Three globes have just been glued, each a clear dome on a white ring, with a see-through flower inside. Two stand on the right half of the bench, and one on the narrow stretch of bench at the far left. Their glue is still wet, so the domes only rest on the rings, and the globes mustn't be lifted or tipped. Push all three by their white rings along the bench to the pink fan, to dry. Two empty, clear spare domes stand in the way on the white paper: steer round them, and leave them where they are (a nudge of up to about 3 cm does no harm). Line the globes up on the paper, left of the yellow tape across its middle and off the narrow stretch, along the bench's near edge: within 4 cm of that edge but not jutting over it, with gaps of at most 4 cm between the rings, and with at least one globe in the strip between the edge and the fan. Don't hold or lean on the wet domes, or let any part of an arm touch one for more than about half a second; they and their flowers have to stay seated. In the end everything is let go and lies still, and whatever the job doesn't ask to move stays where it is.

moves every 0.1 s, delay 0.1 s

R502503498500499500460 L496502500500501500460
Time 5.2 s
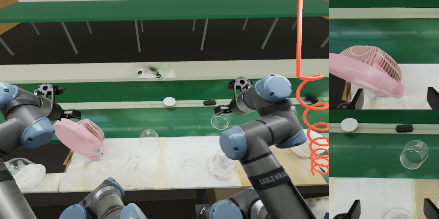C549 R572639364499588547600498505087 L391640359500589546600498503087

R504506495500498501460 L493503500500503501460
R509515488501495501460 L482508500501506501460
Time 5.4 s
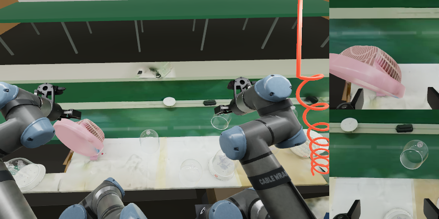C549 R572639364499588547600498505087 L391640359500589546600498503087

R514522482501492502490 L472513499502510501490
R522534472502488502460 L457519499502515501460
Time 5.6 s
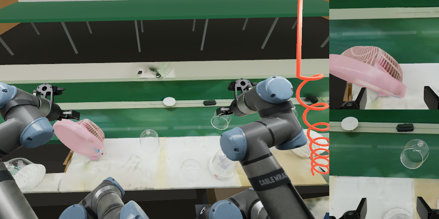C549 R573640363498588547600498507064 L389641359501589546600499501072

R529544464502484502475 L444525498503519501469
R535555456503480502485 L432530498504523500484
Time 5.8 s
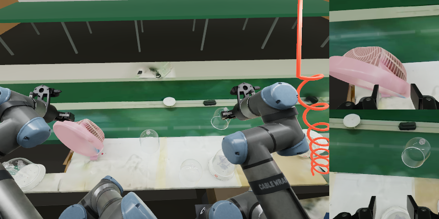C549 R575644360495588547599499511047 L384643359503588547600499495047

R539562450504478501485 L423533497504526500485
R542567447504476501500 L418536497505528499487
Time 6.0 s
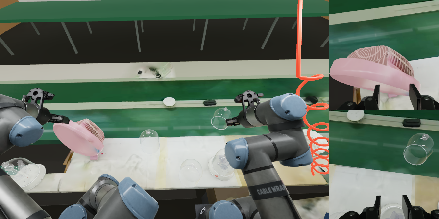C549 R579650355491588547598500519033 L377647359507588547599500486041

R543569445505475501500 L415536497505529499495
R544571444505475502500 L413536497505529498500
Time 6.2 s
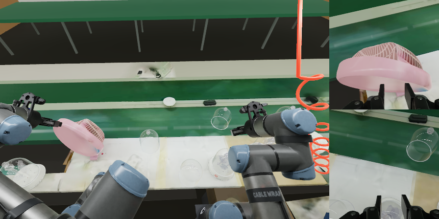C549 R585658349486587547596500529032 L367651358513587548597500474032

R544571444505475502500 L413537497505529498500
R543573445505476502500 L412537497505529497500
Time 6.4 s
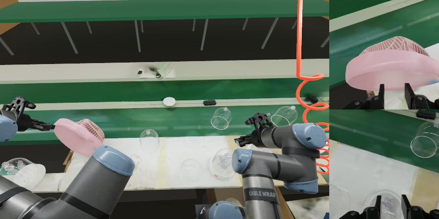C549 R590667342480586547592500539032 L357655358519586547593500463032

R543575445505476503500 L412538497505529497500
R541578448505477503500 L412538497505530497500
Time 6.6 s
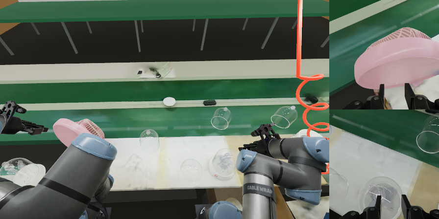C549 R596676336475585545587500548032 L346660357526585546588499452032

R540581450505478504500 L412538497505530497500
R536585456506480505500 L412539496504530497500
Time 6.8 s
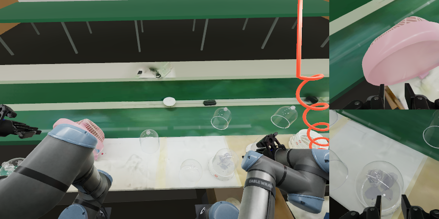C549 R601685330469584544582500557032 L336664357533584544581499441032

R533589461507481505500 L412540496504530497500
R527589469508485506500 L412541496503530496500
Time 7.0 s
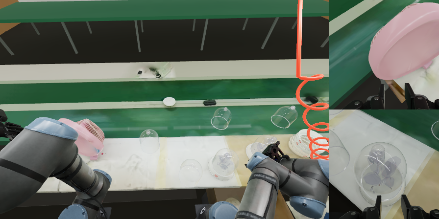C549 R606695324464583543577500564032 L325669356539582541573500431032

R523588475509489507500 L412541496503530496500
R517578482509493508500 L413542495503530496500
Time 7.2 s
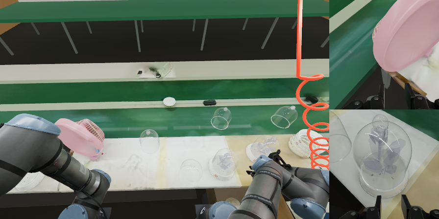C549 R610706320459581542572500569032 L315674356545581537563500423032

R513568487509497508500 L413544494503530496500
R508551492508499507500 L414547492503530495500
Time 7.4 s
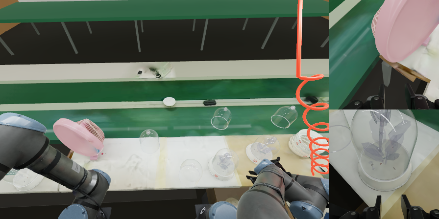C549 R612716318455578544569500572032 L304678355551580532553500415032

R505538495506501506500 L415549490502531495500
R503524497504501504500 L419555486502531495500
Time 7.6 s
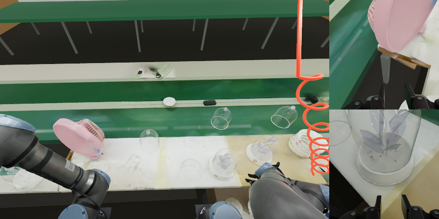C549 R614723317452575546569500572032 L294684354556579526542500409032

R502514499503501503500 L423561481501531495500
R501507499 L433569474501530495500
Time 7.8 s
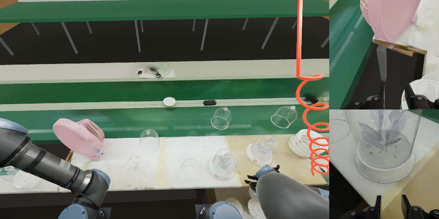C549 R614726317451573547569500572032 L284690352560577519530500405032

R501503500 L442576467501529495500
L453580462500526495500
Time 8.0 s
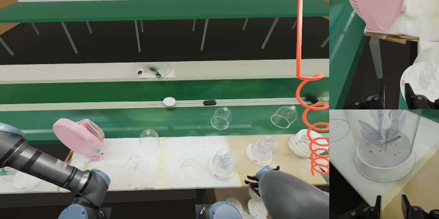C549 R614727316450572548570500572032 L275698350564576511518500402032

L461581458500524495500
L470573460500521495500
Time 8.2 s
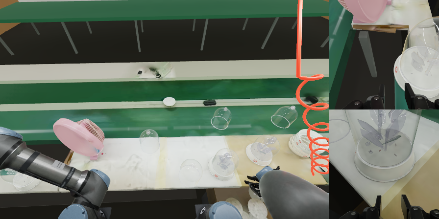C549 R614728316450572548570500572032 L269707345566575504506500400032

L476565463500518496500
L483550471500513497500
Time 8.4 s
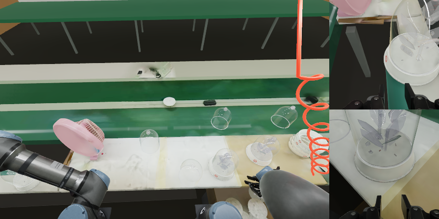C549 R614728316450572549570500572032 L265716340568573498497500400032

L488538478500510498500
L492524486500506499500
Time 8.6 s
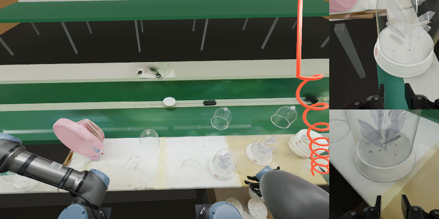C549 R614728316450571549570500572032 L263723336569572493491500400032

L495515492500504499500
L497508495
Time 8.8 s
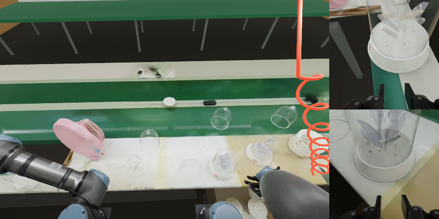C549 R614728316450572549570500572032 L262726334569572491488500401032

L498504498
L499502498
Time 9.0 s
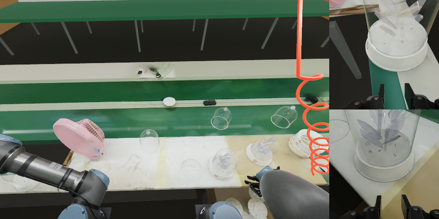C549 R614728316450572549570500572032 L262727334569572491486500401032

hold
hold
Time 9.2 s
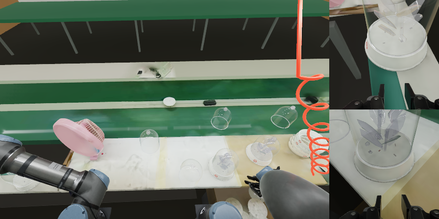C549 R614728316450572549570500572032 L262728333569572490486500401032

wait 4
R498504501 L501503499
R496507501 L503506498
R490515505499500499500 L507513495
R484523507 L512520491500499500500
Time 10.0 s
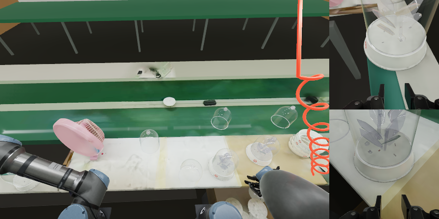C549 R614728317450572549570500572032 L262729333569571490486500401032

R477527513 L517523488
R472530518 L522526486
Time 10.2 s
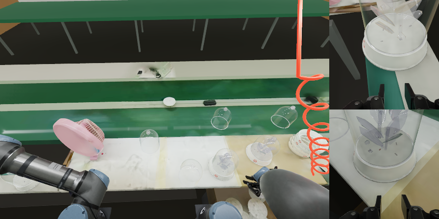C549 R612731318450572548570500572032 L263731332569571490486500401032

R470524521 L527522487
R470518523 L531517488
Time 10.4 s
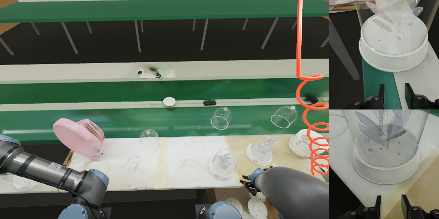C549 R609734319451573548570500572032 L266735331570571491487500401032

R472511523500499500500 L532511490
R475506522 L531506492500499501500
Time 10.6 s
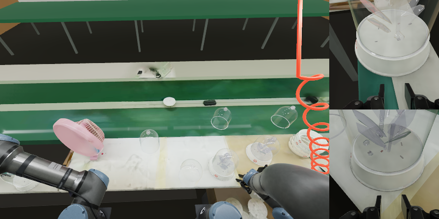C549 R606737322451573548570500572032 L269737329570571491487500401032

R476503525500497501500 L530502491500497501500
R475501529500495501500 L530500489500495501500
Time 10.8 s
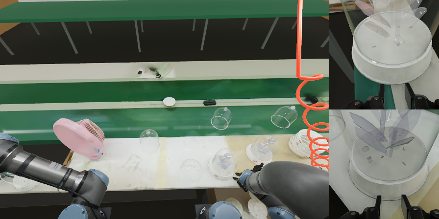C549 R603737325451573548569500572032 L273738328570571491487500401032

R472501535500492501500 L532499487500492501500
R468500541500490500500 L535498485500491500500
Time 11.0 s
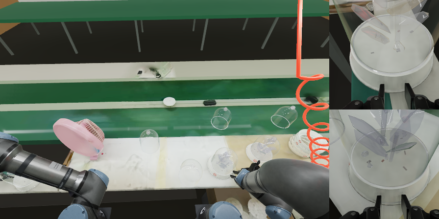C549 R600738328450573547568500573032 L277738327569572492489500401032

R466500545500488500500 L539498485500490500500
R464500547500486500500 L541498486500490500500
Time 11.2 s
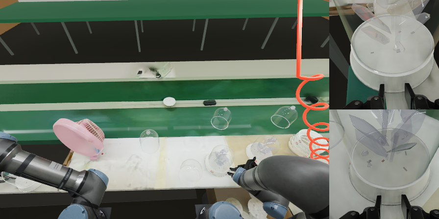C549 R596738333448573545565500576032 L281738325570572495492500400032

R465500548500484500500 L543499488500490500500
R466501548500483500500 L544499489500490501500
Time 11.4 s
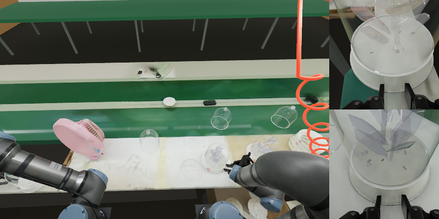C549 R592738338445573542561500580032 L286738323570571498497500400032

R466501547500481500500 L545499491500490501500
R467501546500479500500 L545499492500490501500
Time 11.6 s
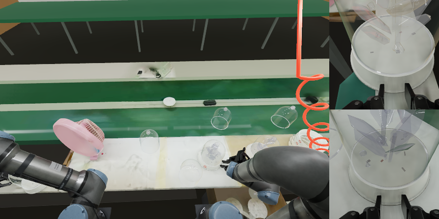C549 R588738344443573538555500584032 L291738322570572500501500400032

R467501544500478500500 L546499494500491500500
R467501543500476500500 L546499495500491500500
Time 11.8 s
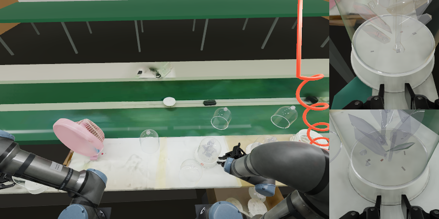C549 R584738350440573533548500588032 L296738321570572503505500400032

R467500541500475500500 L547499496500492500500
R467500540500474501500 L547499497500493500500
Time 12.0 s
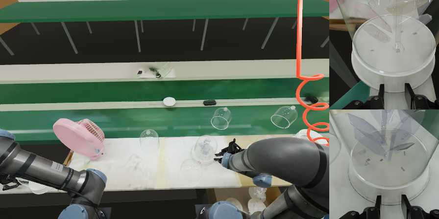C549 R580738355437573527539500592032 L302738321569572506508500400032

R467500537500474501500 L547499499500493500500
R466500536500473501500 L547499500500494500500
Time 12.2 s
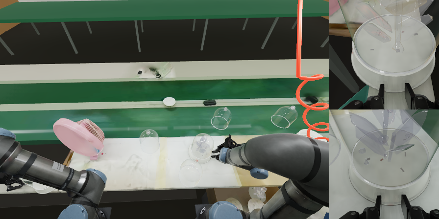C549 R576738360434573520529500596032 L307738320569572508512500401032

R465500533500473501500 L547499501500494500500
R464501531500473501500 L547499502500494500500
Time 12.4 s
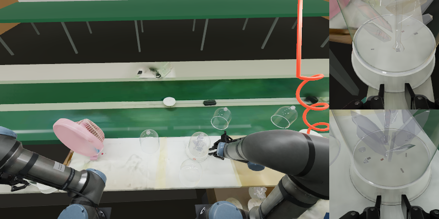C549 R572738364432572512518500598032 L313738320569572510514500401032

R463501529500473500500 L547499503500495501500
R462501527500472500500 L547499504500495501500
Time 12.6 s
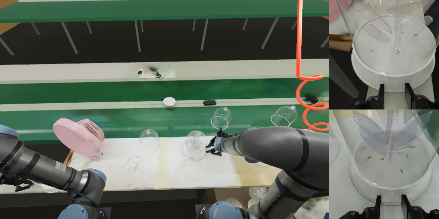C549 R567738368431572505506500600032 L318738321569572511516500401032

R460501525500472500500 L547499505500496501500
R459501523500472500500 L547499506500496500500
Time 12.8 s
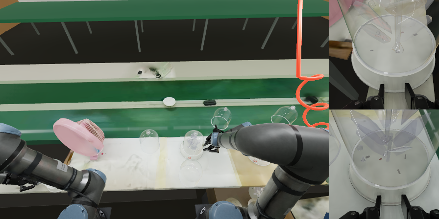C549 R563738371431572497495500600032 L324738321568572513519500402032

R458501520500472501500 L547499507
R457501518500472501500 L547499508
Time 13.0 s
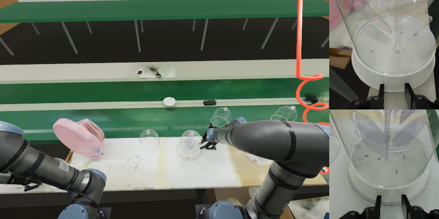C549 R558738374432572489483500599032 L329738322568572514520500402032

R456500515500473501500 L547499508500498500500
R455500513500473500500 L547499509
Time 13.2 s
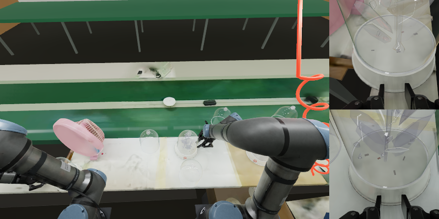C549 R553738376433572481472500596032 L335738323568572515521500402032

R453500509500473500500 L543499508
R451501506500473500500 L539499508
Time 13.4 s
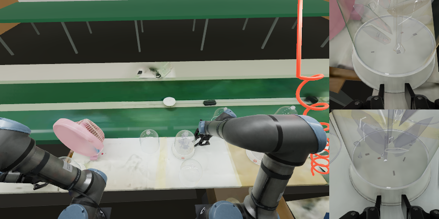C549 R547738378436572473461499592032 L340738324568572515522500402032

R450501500500474500500 L531500506500499500500
R448501494500475500500 L524500505
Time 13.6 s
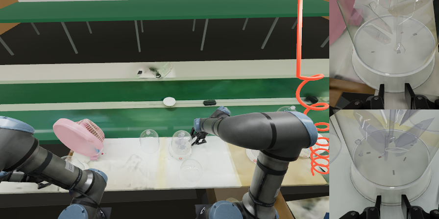C549 R542737378439572466451499587032 L345738325568572515522500402032

R449501485500479499500 L516499503
R449501477501482498500 L510497502
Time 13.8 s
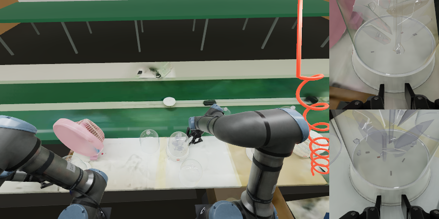C549 R536738378443572460442499582032 L348738325568572516522500403032

R453501468501488497500 L502494501
R456501461502494497500 L495492499
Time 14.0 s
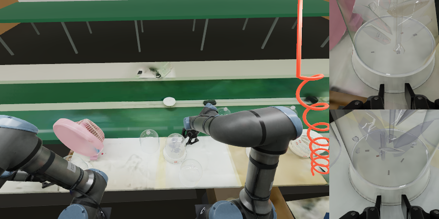C549 R529738375447573456436500577032 L349738326568572516523500403032

R460500456503499496500 L486481498500498501500
R463500453504503495500 L478471498500496502500
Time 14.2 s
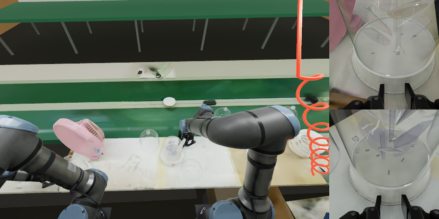C549 R524738371450574455433500574032 L349737326568571516523500403032

R464500453505506494500 L472451498500491503500
R464500454506508493500 L469435500499486503500
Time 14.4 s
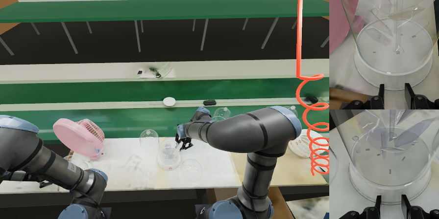C549 R519738365451575456434500575032 L347734325568572517524500403032

R463500457506509492500 L472418504499480504540
R462500460507509491500 L475406507498476505540
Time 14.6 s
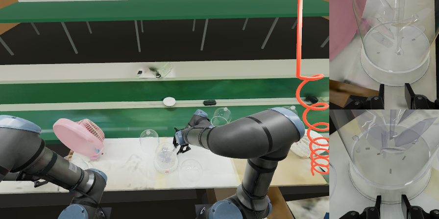C549 R515738360452578460436500577032 L343727325566573520529500404032

R461500462507511491500 L490401512498472506540
R461499463507512490500 L504400517497469506540
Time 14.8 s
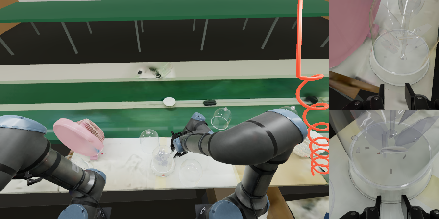C549 R511738355453581464439500579032 L340716326562574525538500407036

R464499463507516490500 L522405522497467506540
R466499463506519490500 L535410526496465506532
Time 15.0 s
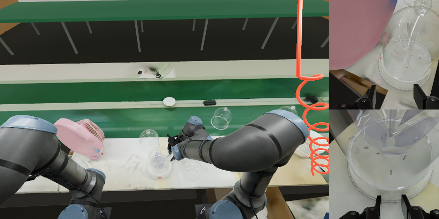C549 R506738350455584468443500582032 L339704327557576532549500413063

R470499462505523491500 L546417529496465506516
R472499462504526492500 L555423530495464505516
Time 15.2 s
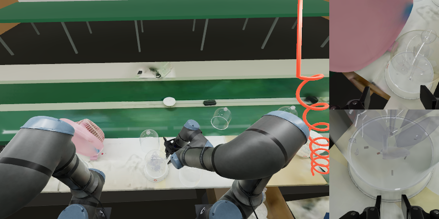C549 R502738346457587474449500586032 L343693330550578538561500421073

R475500462503528494500 L560428531495465505513
R476500463502530495500 L564431532495465505505
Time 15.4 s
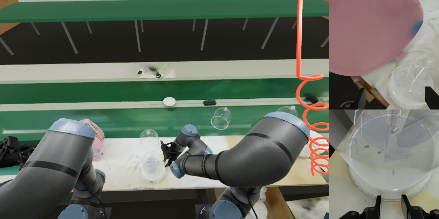C549 R498738341458589480459500591032 L349683334542580543573500431085

R476500464501531497500 L566434533494465504500
R475499465501532498500 L567435533494465504500
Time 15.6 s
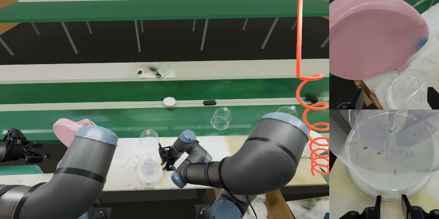C549 R495738337458590487470500595032 L356675338533582547582500443087

R471499467500532500500 L568436533494465503500
R468499468500532501500 L568436533494465503500
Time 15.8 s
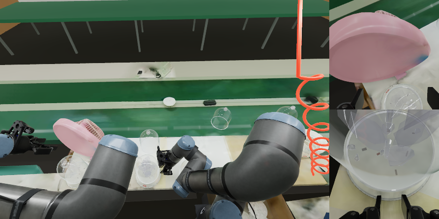C549 R492738332458590493483500599032 L364667342525584548589499455087

R462499473500530502500 L565437532495466503500
R456499477500529503500 L563438530495467502500
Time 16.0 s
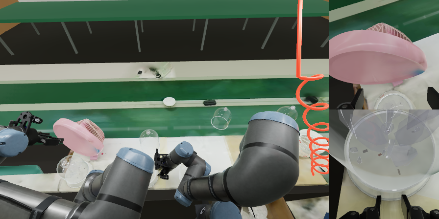C549 R489738328457590499496500600032 L371660347517586549595499469087

R449499486500523503500 L556445527496471502500
R444500493500517503500 L549452523496474501500
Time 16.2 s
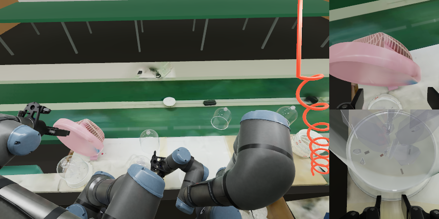C549 R484738326457590504508500600032 L379653351509587548598499482087

R442500503500508503500 L538463518498480501500
R440500511501499504500 L528472513498485501500
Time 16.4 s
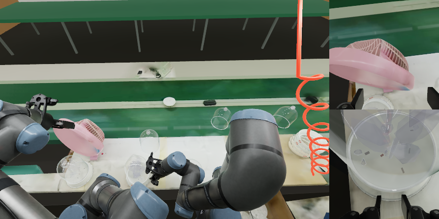C549 R477738324456590507516500599032 L385647354504588547600499493087

R441500518501492505500 L518482509499490500500
R442501522501486505500 L511489505500494500500
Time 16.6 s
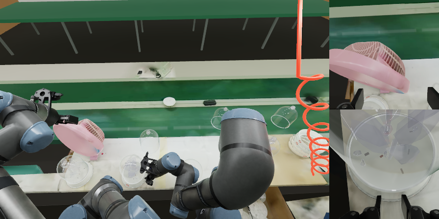C549 R470737325455589508517500598032 L389643355500589546600500500087

R442501523501483507500 L506494503
R441501523501482509500 L503496502
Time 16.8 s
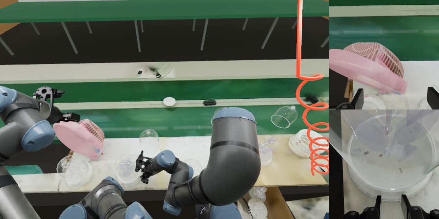C549 R463737327453588506512500599032 L390642356499589546600500503087

R440501520501483510500 L501498501
R440501518500484512500
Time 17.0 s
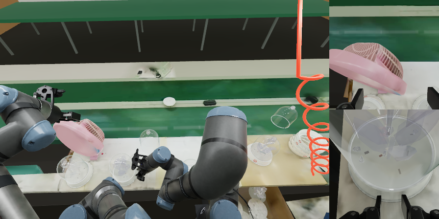C549 R456737330449586503505500600032 L390641356498589546600500504087

R443501514500486511500
R447501511500488511500
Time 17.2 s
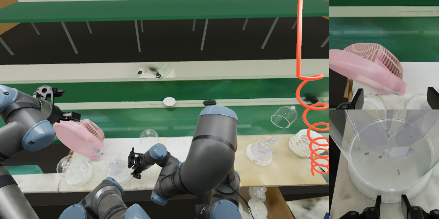C549 R448737332445584499498500600032 L390641356498589546600500505087

R454501508500491509500
R461501505499493508500
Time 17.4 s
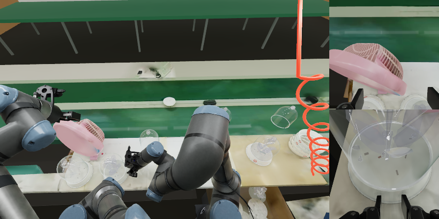C549 R442737333442581496493500600032 L390641357498589546600500505087

R470501503499495506500
R478501502499497504500
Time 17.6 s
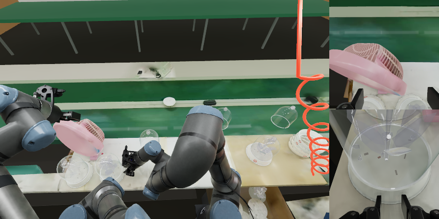C549 R437738334439579494489500599032 L390641357498589546600500505087

R486501501500498503500
R492501501
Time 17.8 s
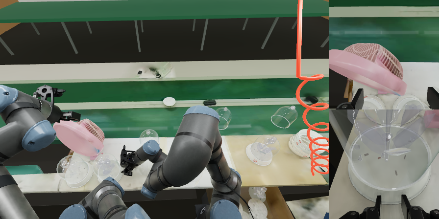C549 R434738334438578493488500599032 L390641357498589546600500504087

R496501501
R498501500
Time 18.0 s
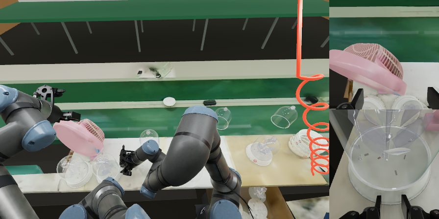C549 R432738334437577492488500599032 L390641357498589546600500504087

hold
hold
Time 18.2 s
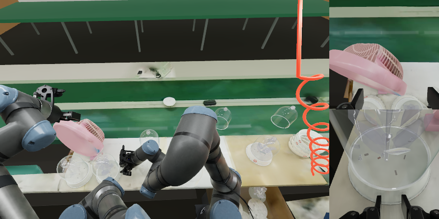C549 R432738334437577492487499599032 L390641356498589546600500504087

hold
hold
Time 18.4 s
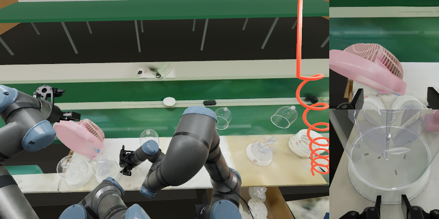C549 R432738334437577492487499599032 L390641356498589546600500504087

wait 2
R504497501
R508495501
R520487502500500499500
R531480503500501498500
R548470505500503495500
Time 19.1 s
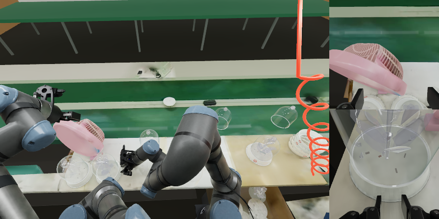C549 R434737334437577492487500599032 L390641356498589546600500504087

R561463505500504493500
R576456507500506492500
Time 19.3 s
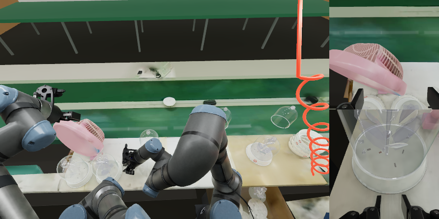C549 R439733335438578492488500599032 L390641356498589546600500504087

R587453509500507491500
R594452511500507492500
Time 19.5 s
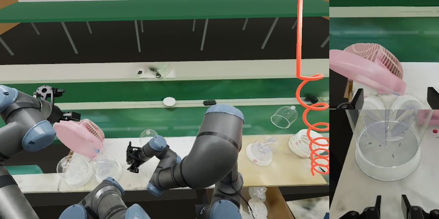C549 R447728336440580494490500599032 L390641356498589546600500504087

R599454512500507494500
R602456514500507495500
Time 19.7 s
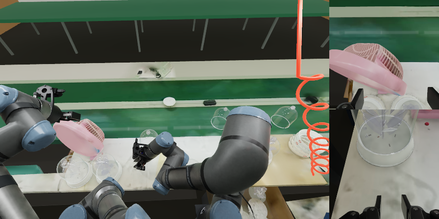C549 R458722337443582496493500600032 L390641356498589546600500504087

R603458514500507497500
R604459515500507498500
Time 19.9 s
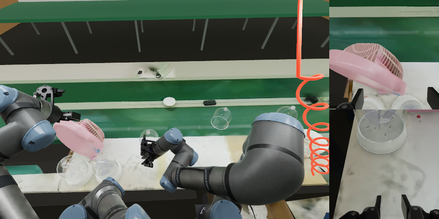C549 R470717339445583497496500600032 L390641356498589546600500504087

R604460515500507499500
R604462515500507499500
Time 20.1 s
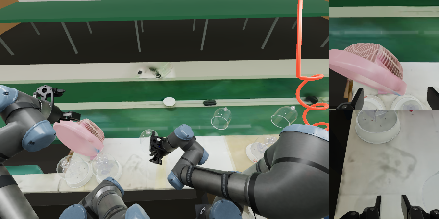C549 R482712342446584499498500600032 L390641356498589546600500504087

R604463514500507499500
R605465513500507500500
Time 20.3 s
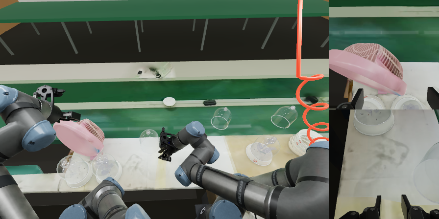C549 R495707344446584500501500600032 L390641356498589546600500504087

R605465512500507500500
R607470508500508501500
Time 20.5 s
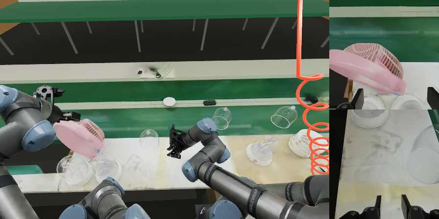C549 R507703346446584502504500600032 L390641356498589546600500504087

R608474504500508501500
R608483496501508501500
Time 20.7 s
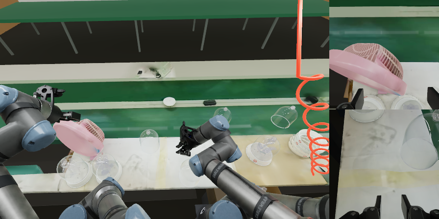C549 R520699348446584503507501600032 L390641356498589546600500504087

R608490490501508501500
R608498483501508502500
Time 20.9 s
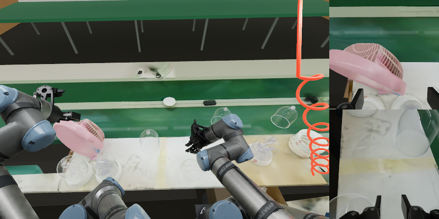C549 R533697348446584505510501599032 L390641356498589546600500504087

R607504478501508502500
R606509474501508502500
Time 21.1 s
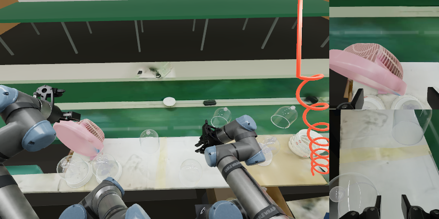C549 R546697347446584507514500599032 L390641356498589546600500504087

R605512472500508502500
R604514470500508503500
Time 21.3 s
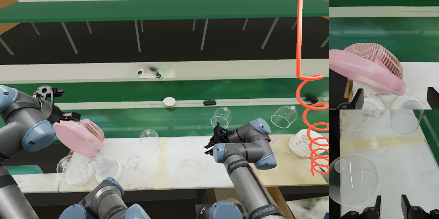C549 R559698345446583509517500599032 L390641356498589546600500504087

R604516469500509503500
R604517468501509503500
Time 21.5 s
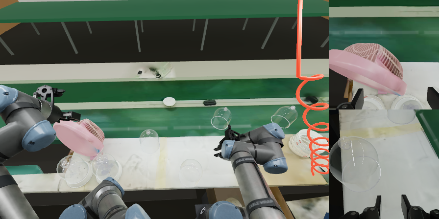C549 R572699342445583511520500598032 L390641356498589546600500504087

R604518468501509503500
R604518468501508502500
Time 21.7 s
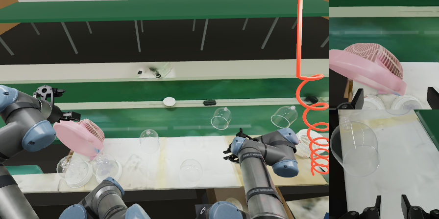C549 R584701339445582513524500597032 L390641356498589546600500504087

R604519468501508502500
R605519468501508502500
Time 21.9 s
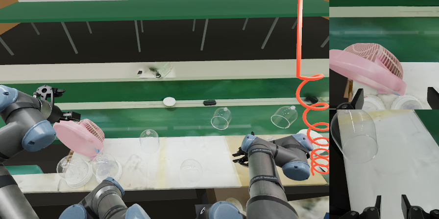C549 R597703335444582516527500596032 L390641356498589546600500504087

R605520469501508502500
R605521470501508502500
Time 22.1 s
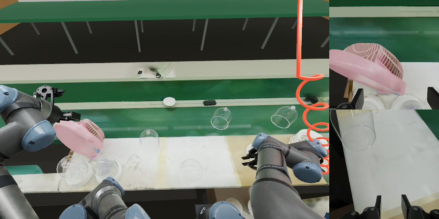C549 R609706332444581518530500595032 L390641356498589546600500504087

R605522471501508502500
R606523475500507502500
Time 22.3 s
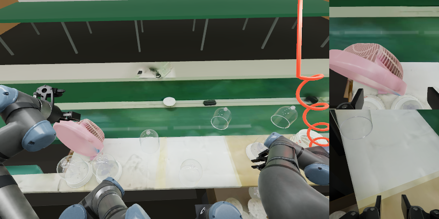C549 R622708329444580520533500594032 L390641356498589546600500504087

R607524479500507502500
R607525490500505502500
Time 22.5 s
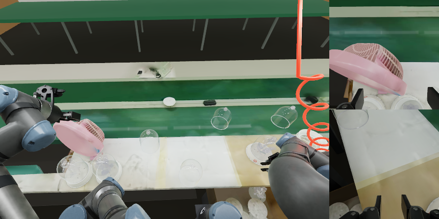C549 R635711327444580522536500593032 L390641356498589546600500504087

R606527500500504502500
R602529517
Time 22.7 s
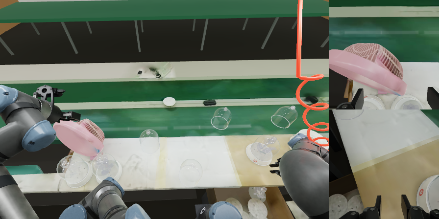C549 R648713326444579523539500592032 L390641356498589546600500504087

R598530530500500501500
R588530543500498500500
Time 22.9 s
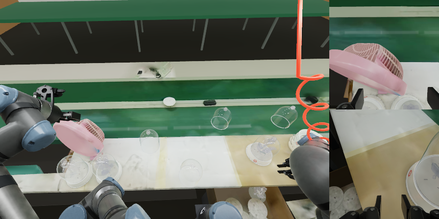C549 R660717327444579524540500592032 L390641356498589546600500504087

R580530551500497500500
R566528550500496500500
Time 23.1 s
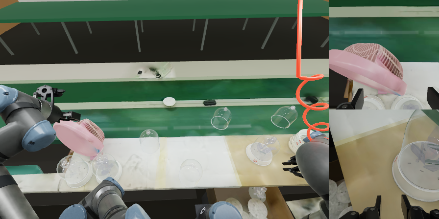C549 R671720332443579524539500592032 L390641356498589546600500504087

R554526548500496500500
R540521538500497500500
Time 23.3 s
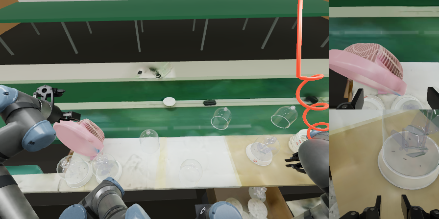C549 R680724339443579523538500593032 L390641356498589546600500504087

R529516529
R518510518
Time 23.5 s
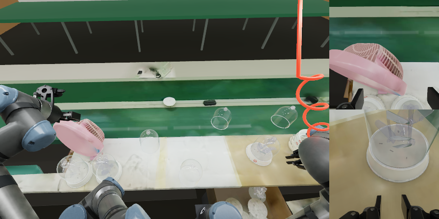C549 R685726344443579522536500593032 L390641356498589546600500504087

R510506511
R505503505
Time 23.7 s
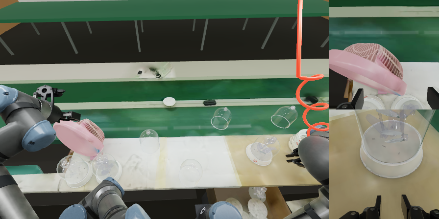C549 R688728347443579522536500593032 L390641356498589546600500504087

R502502502
hold
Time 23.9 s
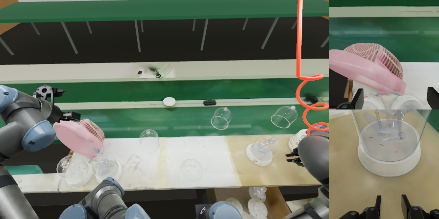C549 R688728348443579522536500593032 L390641356498589546600500504087

hold
hold
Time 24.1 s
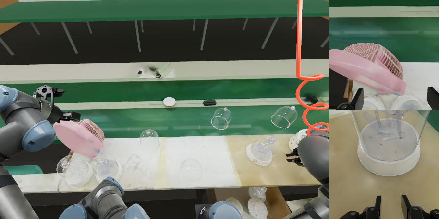C549 R688729348442579522536500593032 L390641356498589546600500504087

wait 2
R498502501
R496505502
R490514505
R484521507
R476526511
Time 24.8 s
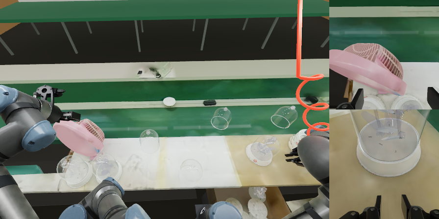C549 R688730348442579522536500593032 L390641356498589546600500504087

R469528514500499499500
R466522515
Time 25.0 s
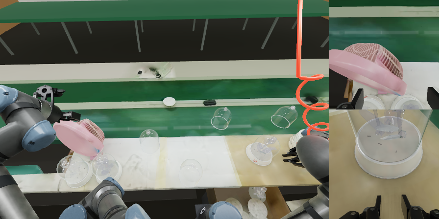C549 R685733349442579522536500593032 L390641356498589546600500504087

R465515515
R468508514
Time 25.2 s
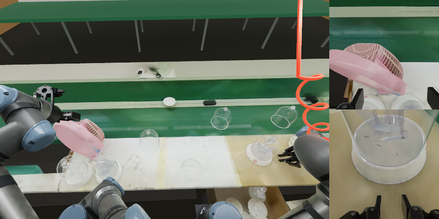C549 R681736351443579521535500594032 L390641356498589546600500504087

R471503513500498500500
R471501516500494500500
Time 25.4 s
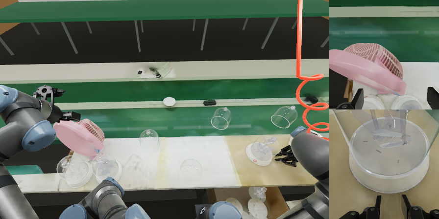C549 R677738353443579521535500594032 L390641356498589546600500504087

R471499520500490500500
R466499523500486501500
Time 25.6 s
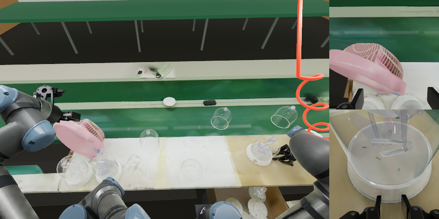C549 R674738355442579520533500594032 L390641356498589546600500504087

R462499525500484501500
R456499525501483501500
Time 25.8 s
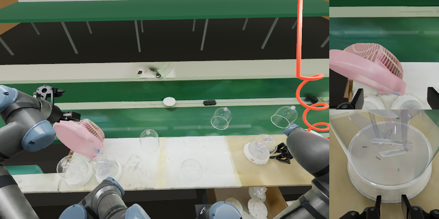C549 R670738357441579517528501596032 L390641356498589546600500504087

R452499523501483502500
R448499520501485502500
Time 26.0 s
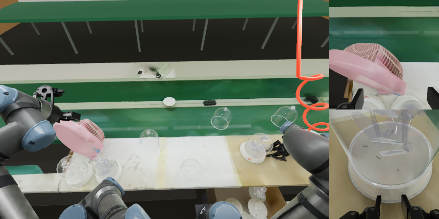C549 R665738360440579513522501598032 L390641356498589546600500504087

R445499516501486503500
R443499512501489503500
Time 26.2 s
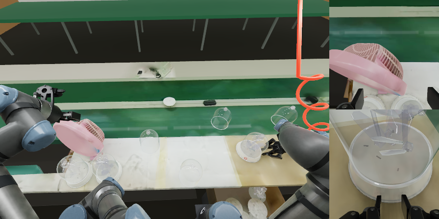C549 R659738363438578509515500599032 L390641356498589546600500504087

R441498509501491504500
R440499506501493504500
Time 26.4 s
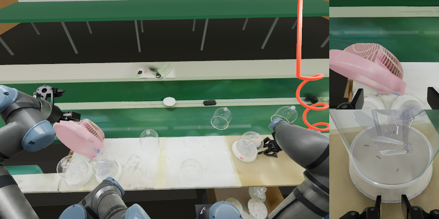C549 R652738364437577506510500599032 L390641356498589546600500504087

R440499504501495504500
R440499502500497503500
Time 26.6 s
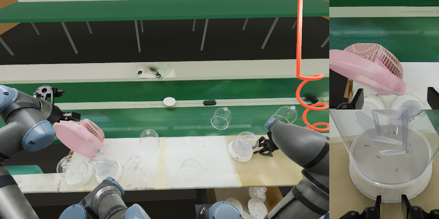C549 R645738365435576504507500600032 L390641356498589546600500504087

R440499501500498503500
R439499501500499503500
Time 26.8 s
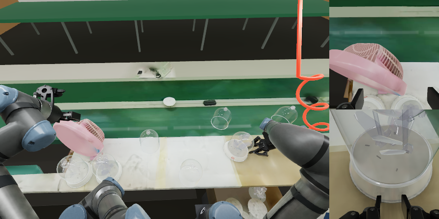C549 R637738365434575503505500600032 L390641356498589546600500504087

R440499501
R440499501
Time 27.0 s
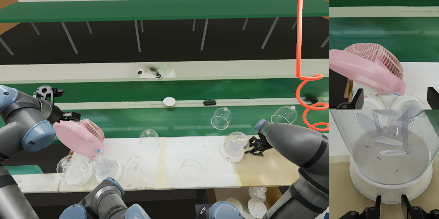C549 R630738365433574503505501600032 L390641356498589546600500504087

R440499502501500502500
R440498502
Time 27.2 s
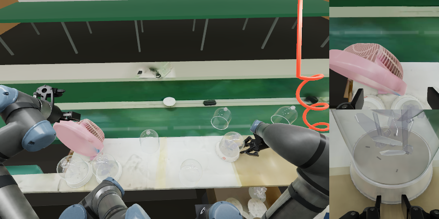C549 R623738365432574503505501600032 L390641356498589546600500504087

R440498503
R440498503
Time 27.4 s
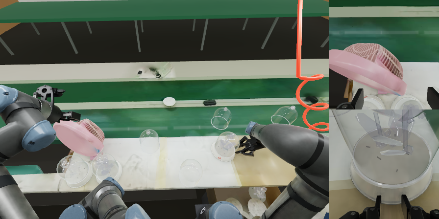C549 R616738366432573503505500600032 L390641356498589546600500504087

R440499503500500501500
R441499504
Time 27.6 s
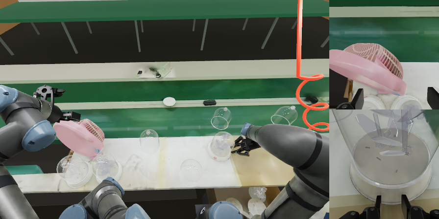C549 R609738366431573503505500600032 L390641356498589546600500504087

R441499505
R441499506
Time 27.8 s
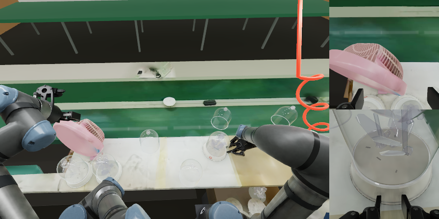C549 R601738366431573503505500600032 L390641356498589546600500504087

R441499506500499501500
R441499507500498501500
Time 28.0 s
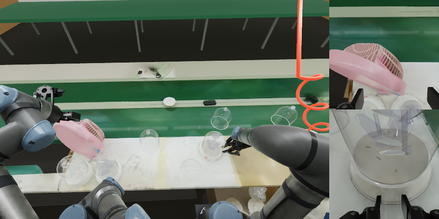C549 R594738367431572503505501600032 L390641356498589546600500504087

R441499508501496501500
R442499510501494501500
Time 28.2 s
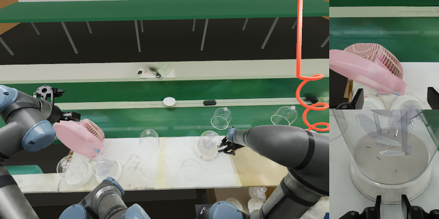C549 R587738368431572502504501600032 L390641356498589546600500504087

R443499511501492500500
R444499513500490500500
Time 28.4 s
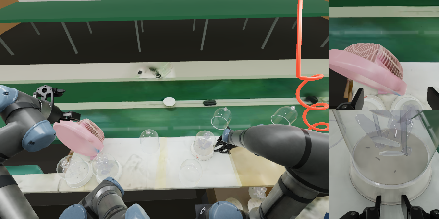C549 R580738369430572501502500600032 L390641356498589546600500504087

R445499514500487500500
R447499515500485500500
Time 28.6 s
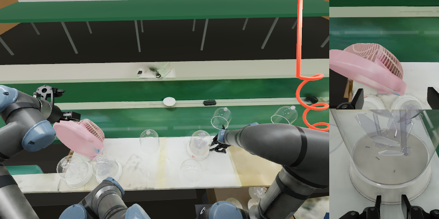C549 R574738370430572498498500600032 L390641356498589546600500504087

R449499516500483500500
R451500516500480500500
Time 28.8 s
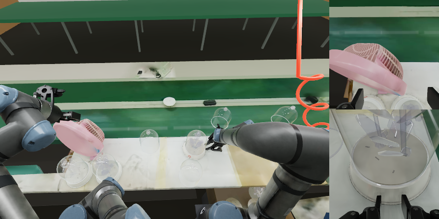C549 R567738372431572494492500600032 L390641356498589546600500504087

R452500516500479500500
R454500515500477500500
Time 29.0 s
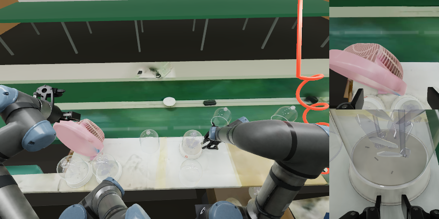C549 R561738374431572489484500599032 L390641356498589546600500504087

R455500514500476500500
R455500512500476500500
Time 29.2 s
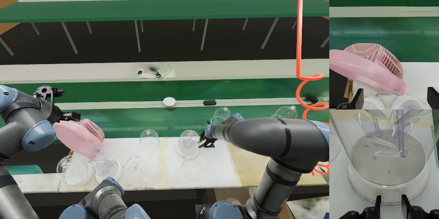C549 R555738376433572482475500597032 L390641356498589546600500504087

R455500511501475499500
R455500508501476499500
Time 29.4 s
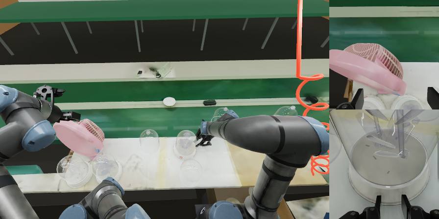C549 R550738377435572476466501594032 L390641356498589546600500504087

R455500505501476499500
R454500500501476499500
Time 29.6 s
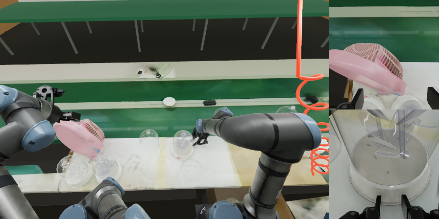C549 R545738378438572469456500590032 L390641356498589546600500504087

R453500495501477499500
R453500487501480498500
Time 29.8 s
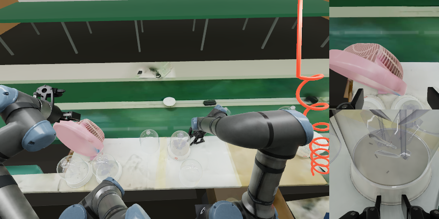C549 R539738378441572464448500585032 L390641356498589546600500504087

R453500479502484497500
R457500471503490497500
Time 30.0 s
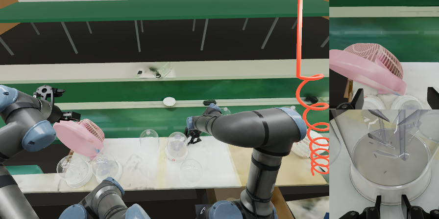C549 R533738377445573459440500580032 L390641356498589546600500504087

R460499464503496496500
R465499460504502495500
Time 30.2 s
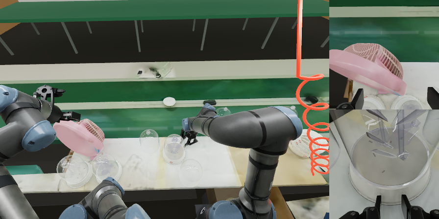C549 R528738374448574457436500577032 L390641356498589546600500504087

R469499457504506495500
R470499457505509494500
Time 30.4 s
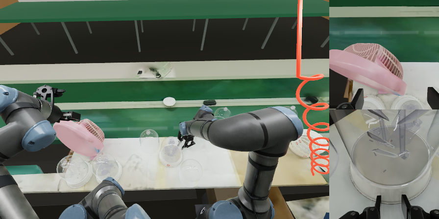C549 R524738369450576458436500577032 L390641356498589546600500504087

R471499457505511493500
R469499460505512492500
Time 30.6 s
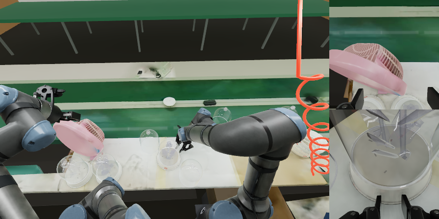C549 R520738364450578461439501579032 L390641356498589546600500504087

R467499463506513492500
R465499466506513491500
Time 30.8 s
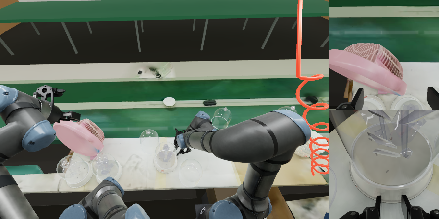C549 R516738359451580465443501582032 L390641356498589546600500504087

R463499468506513491500
R463499468506515491500
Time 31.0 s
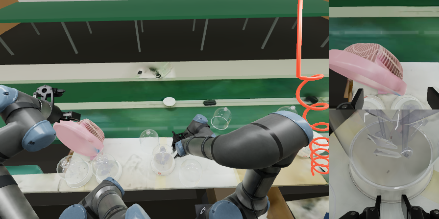C549 R512738355453583470448501585032 L390641356498589546600500504087

R464499468505517491500
R465499468504519492500
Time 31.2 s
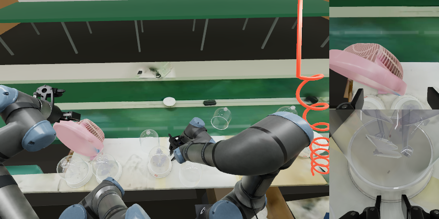C549 R508738351454585475453501588032 L390641356498589546600500504087

R465498468504521492500
R462499471503520493500
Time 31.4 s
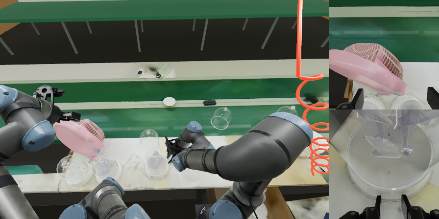C549 R503738347456587480460501591032 L390641356498589546600500504087

R458499474503518494500
R453499482502511496500
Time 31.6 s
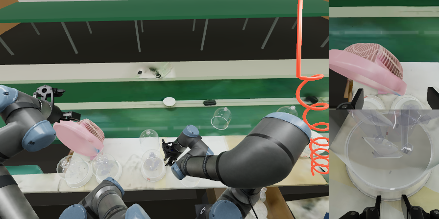C549 R499738343457589485468501595032 L390641356498589546600500504087

R449499488501505498500
R450499495500498500500
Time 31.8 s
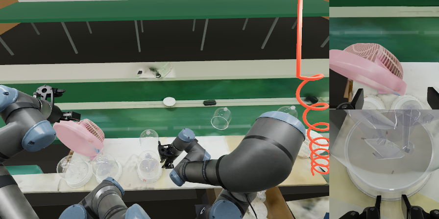C549 R493738341458590488473500596032 L390641356498589546600500504087

R451499500500493502500
R458499503500490503500
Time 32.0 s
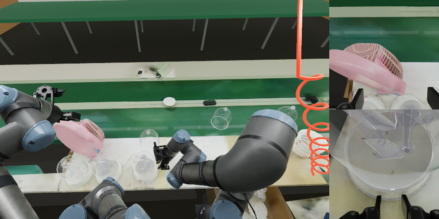C549 R487738340459590488473500596032 L390641356498589546600500504087

R464499504499489503500
R473500504499490502500
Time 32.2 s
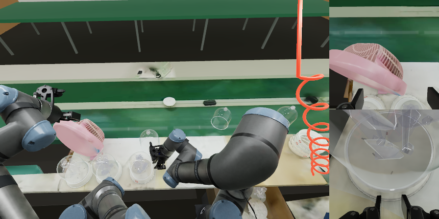C549 R482737340458590487470500595032 L390641356498589546600500504087

R480500503499492502500
R487500502500495501500
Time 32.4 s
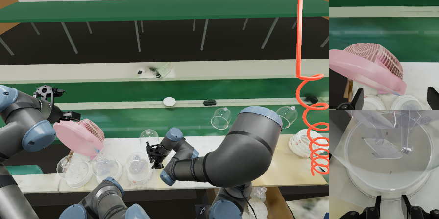C549 R478737340458589484466500594032 L390641356498589546600500504087

R493500501500497501500
R496500501
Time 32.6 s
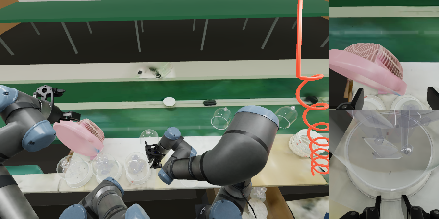C549 R477738341458589483463500593032 L390641356498589546600500504087

hold
hold
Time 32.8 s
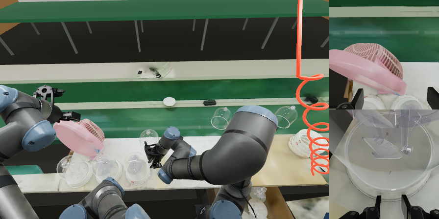C549 R476738341458589483463500593032 L390641356498589546600500504087

hold
hold
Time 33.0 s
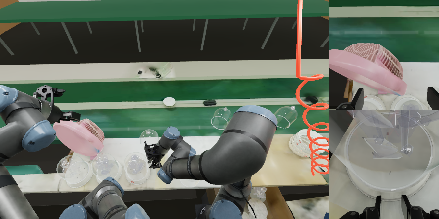C549 R476738341458589483462500593032 L390641356498589546600500504087

hold
R504497501
R507495503
R514488503
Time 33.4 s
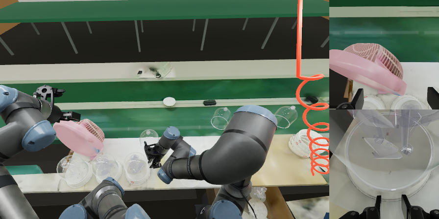C549 R476737341458589482462500593032 L390641356498589546600500504087

R519480504
R524467499
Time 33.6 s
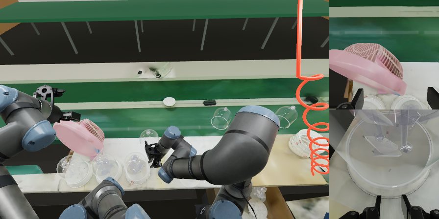C549 R477736341458589482462500593032 L390641356498589546600500504087

R528456494
R528451491500500500540
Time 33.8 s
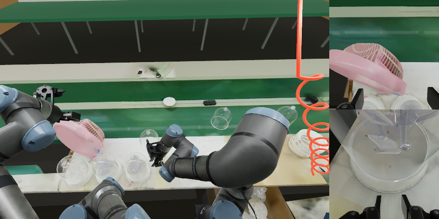C549 R480733342458589483462500593032 L390641356498589546600500504087

R528450489500500500540
R523459490500500500540
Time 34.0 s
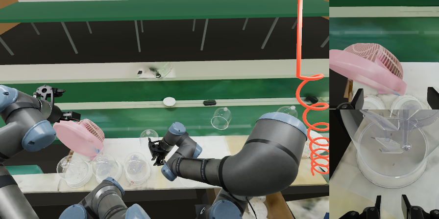C549 R483727341458589483462500593032 L390641356498589546600500504087

R518468491500500500540
R512479494500500500540
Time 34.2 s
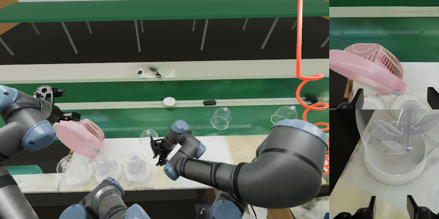C549 R486722340458589482462500593054 L390641356498589546600500504087

R507487496500500500525
R504493498500500500515
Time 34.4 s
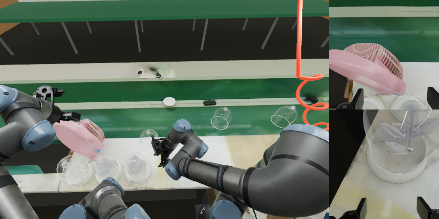C549 R488719339458589482462500592072 L390641356498589546600500504087

R502496499500500500515
R501498500
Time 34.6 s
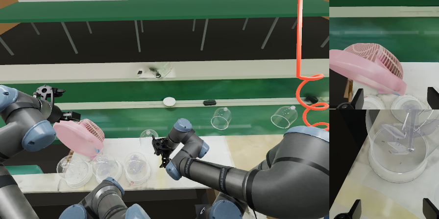C549 R488718339458589482462500592086 L390641356498589546600500504087

hold
hold
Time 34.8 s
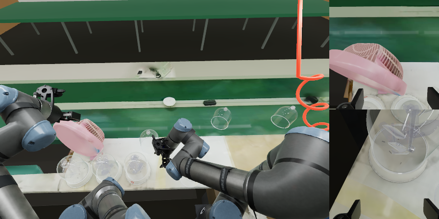C549 R488717339458589482462500592087 L390641356498589546600500504087

hold
hold
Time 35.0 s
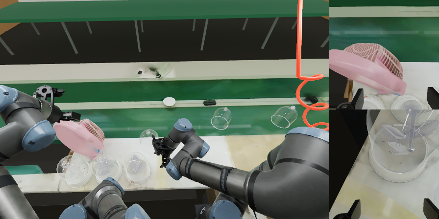C549 R488717339458589482462500592087 L390641356498589546600500504087

hold
hold
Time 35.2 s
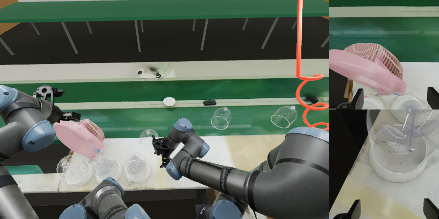C549 R488717339458589482462500592087 L390641356498589546600500504087

hold
hold
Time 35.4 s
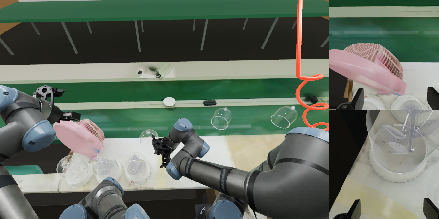C549 R488717339458589482462500592087 L390641356498589546600500504087

hold
hold
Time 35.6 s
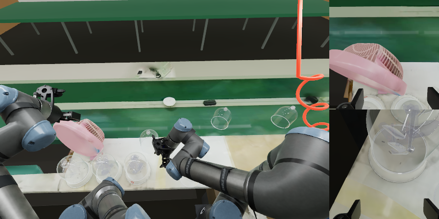C549 R488717339458589482462500592087 L390641356498589546600500504087

hold
hold
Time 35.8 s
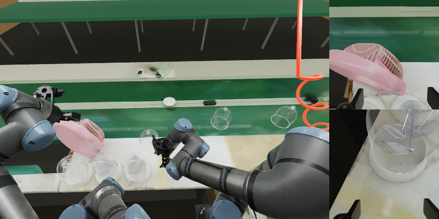C549 R488717339458589482462500592087 L390641356498589546600500504087

hold
hold
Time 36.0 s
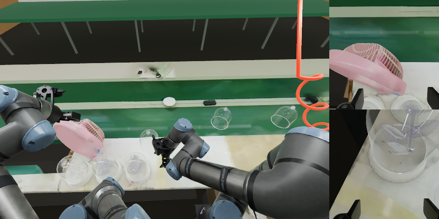C549 R488717339458589482462500592087 L390641356498589546600500504087

done
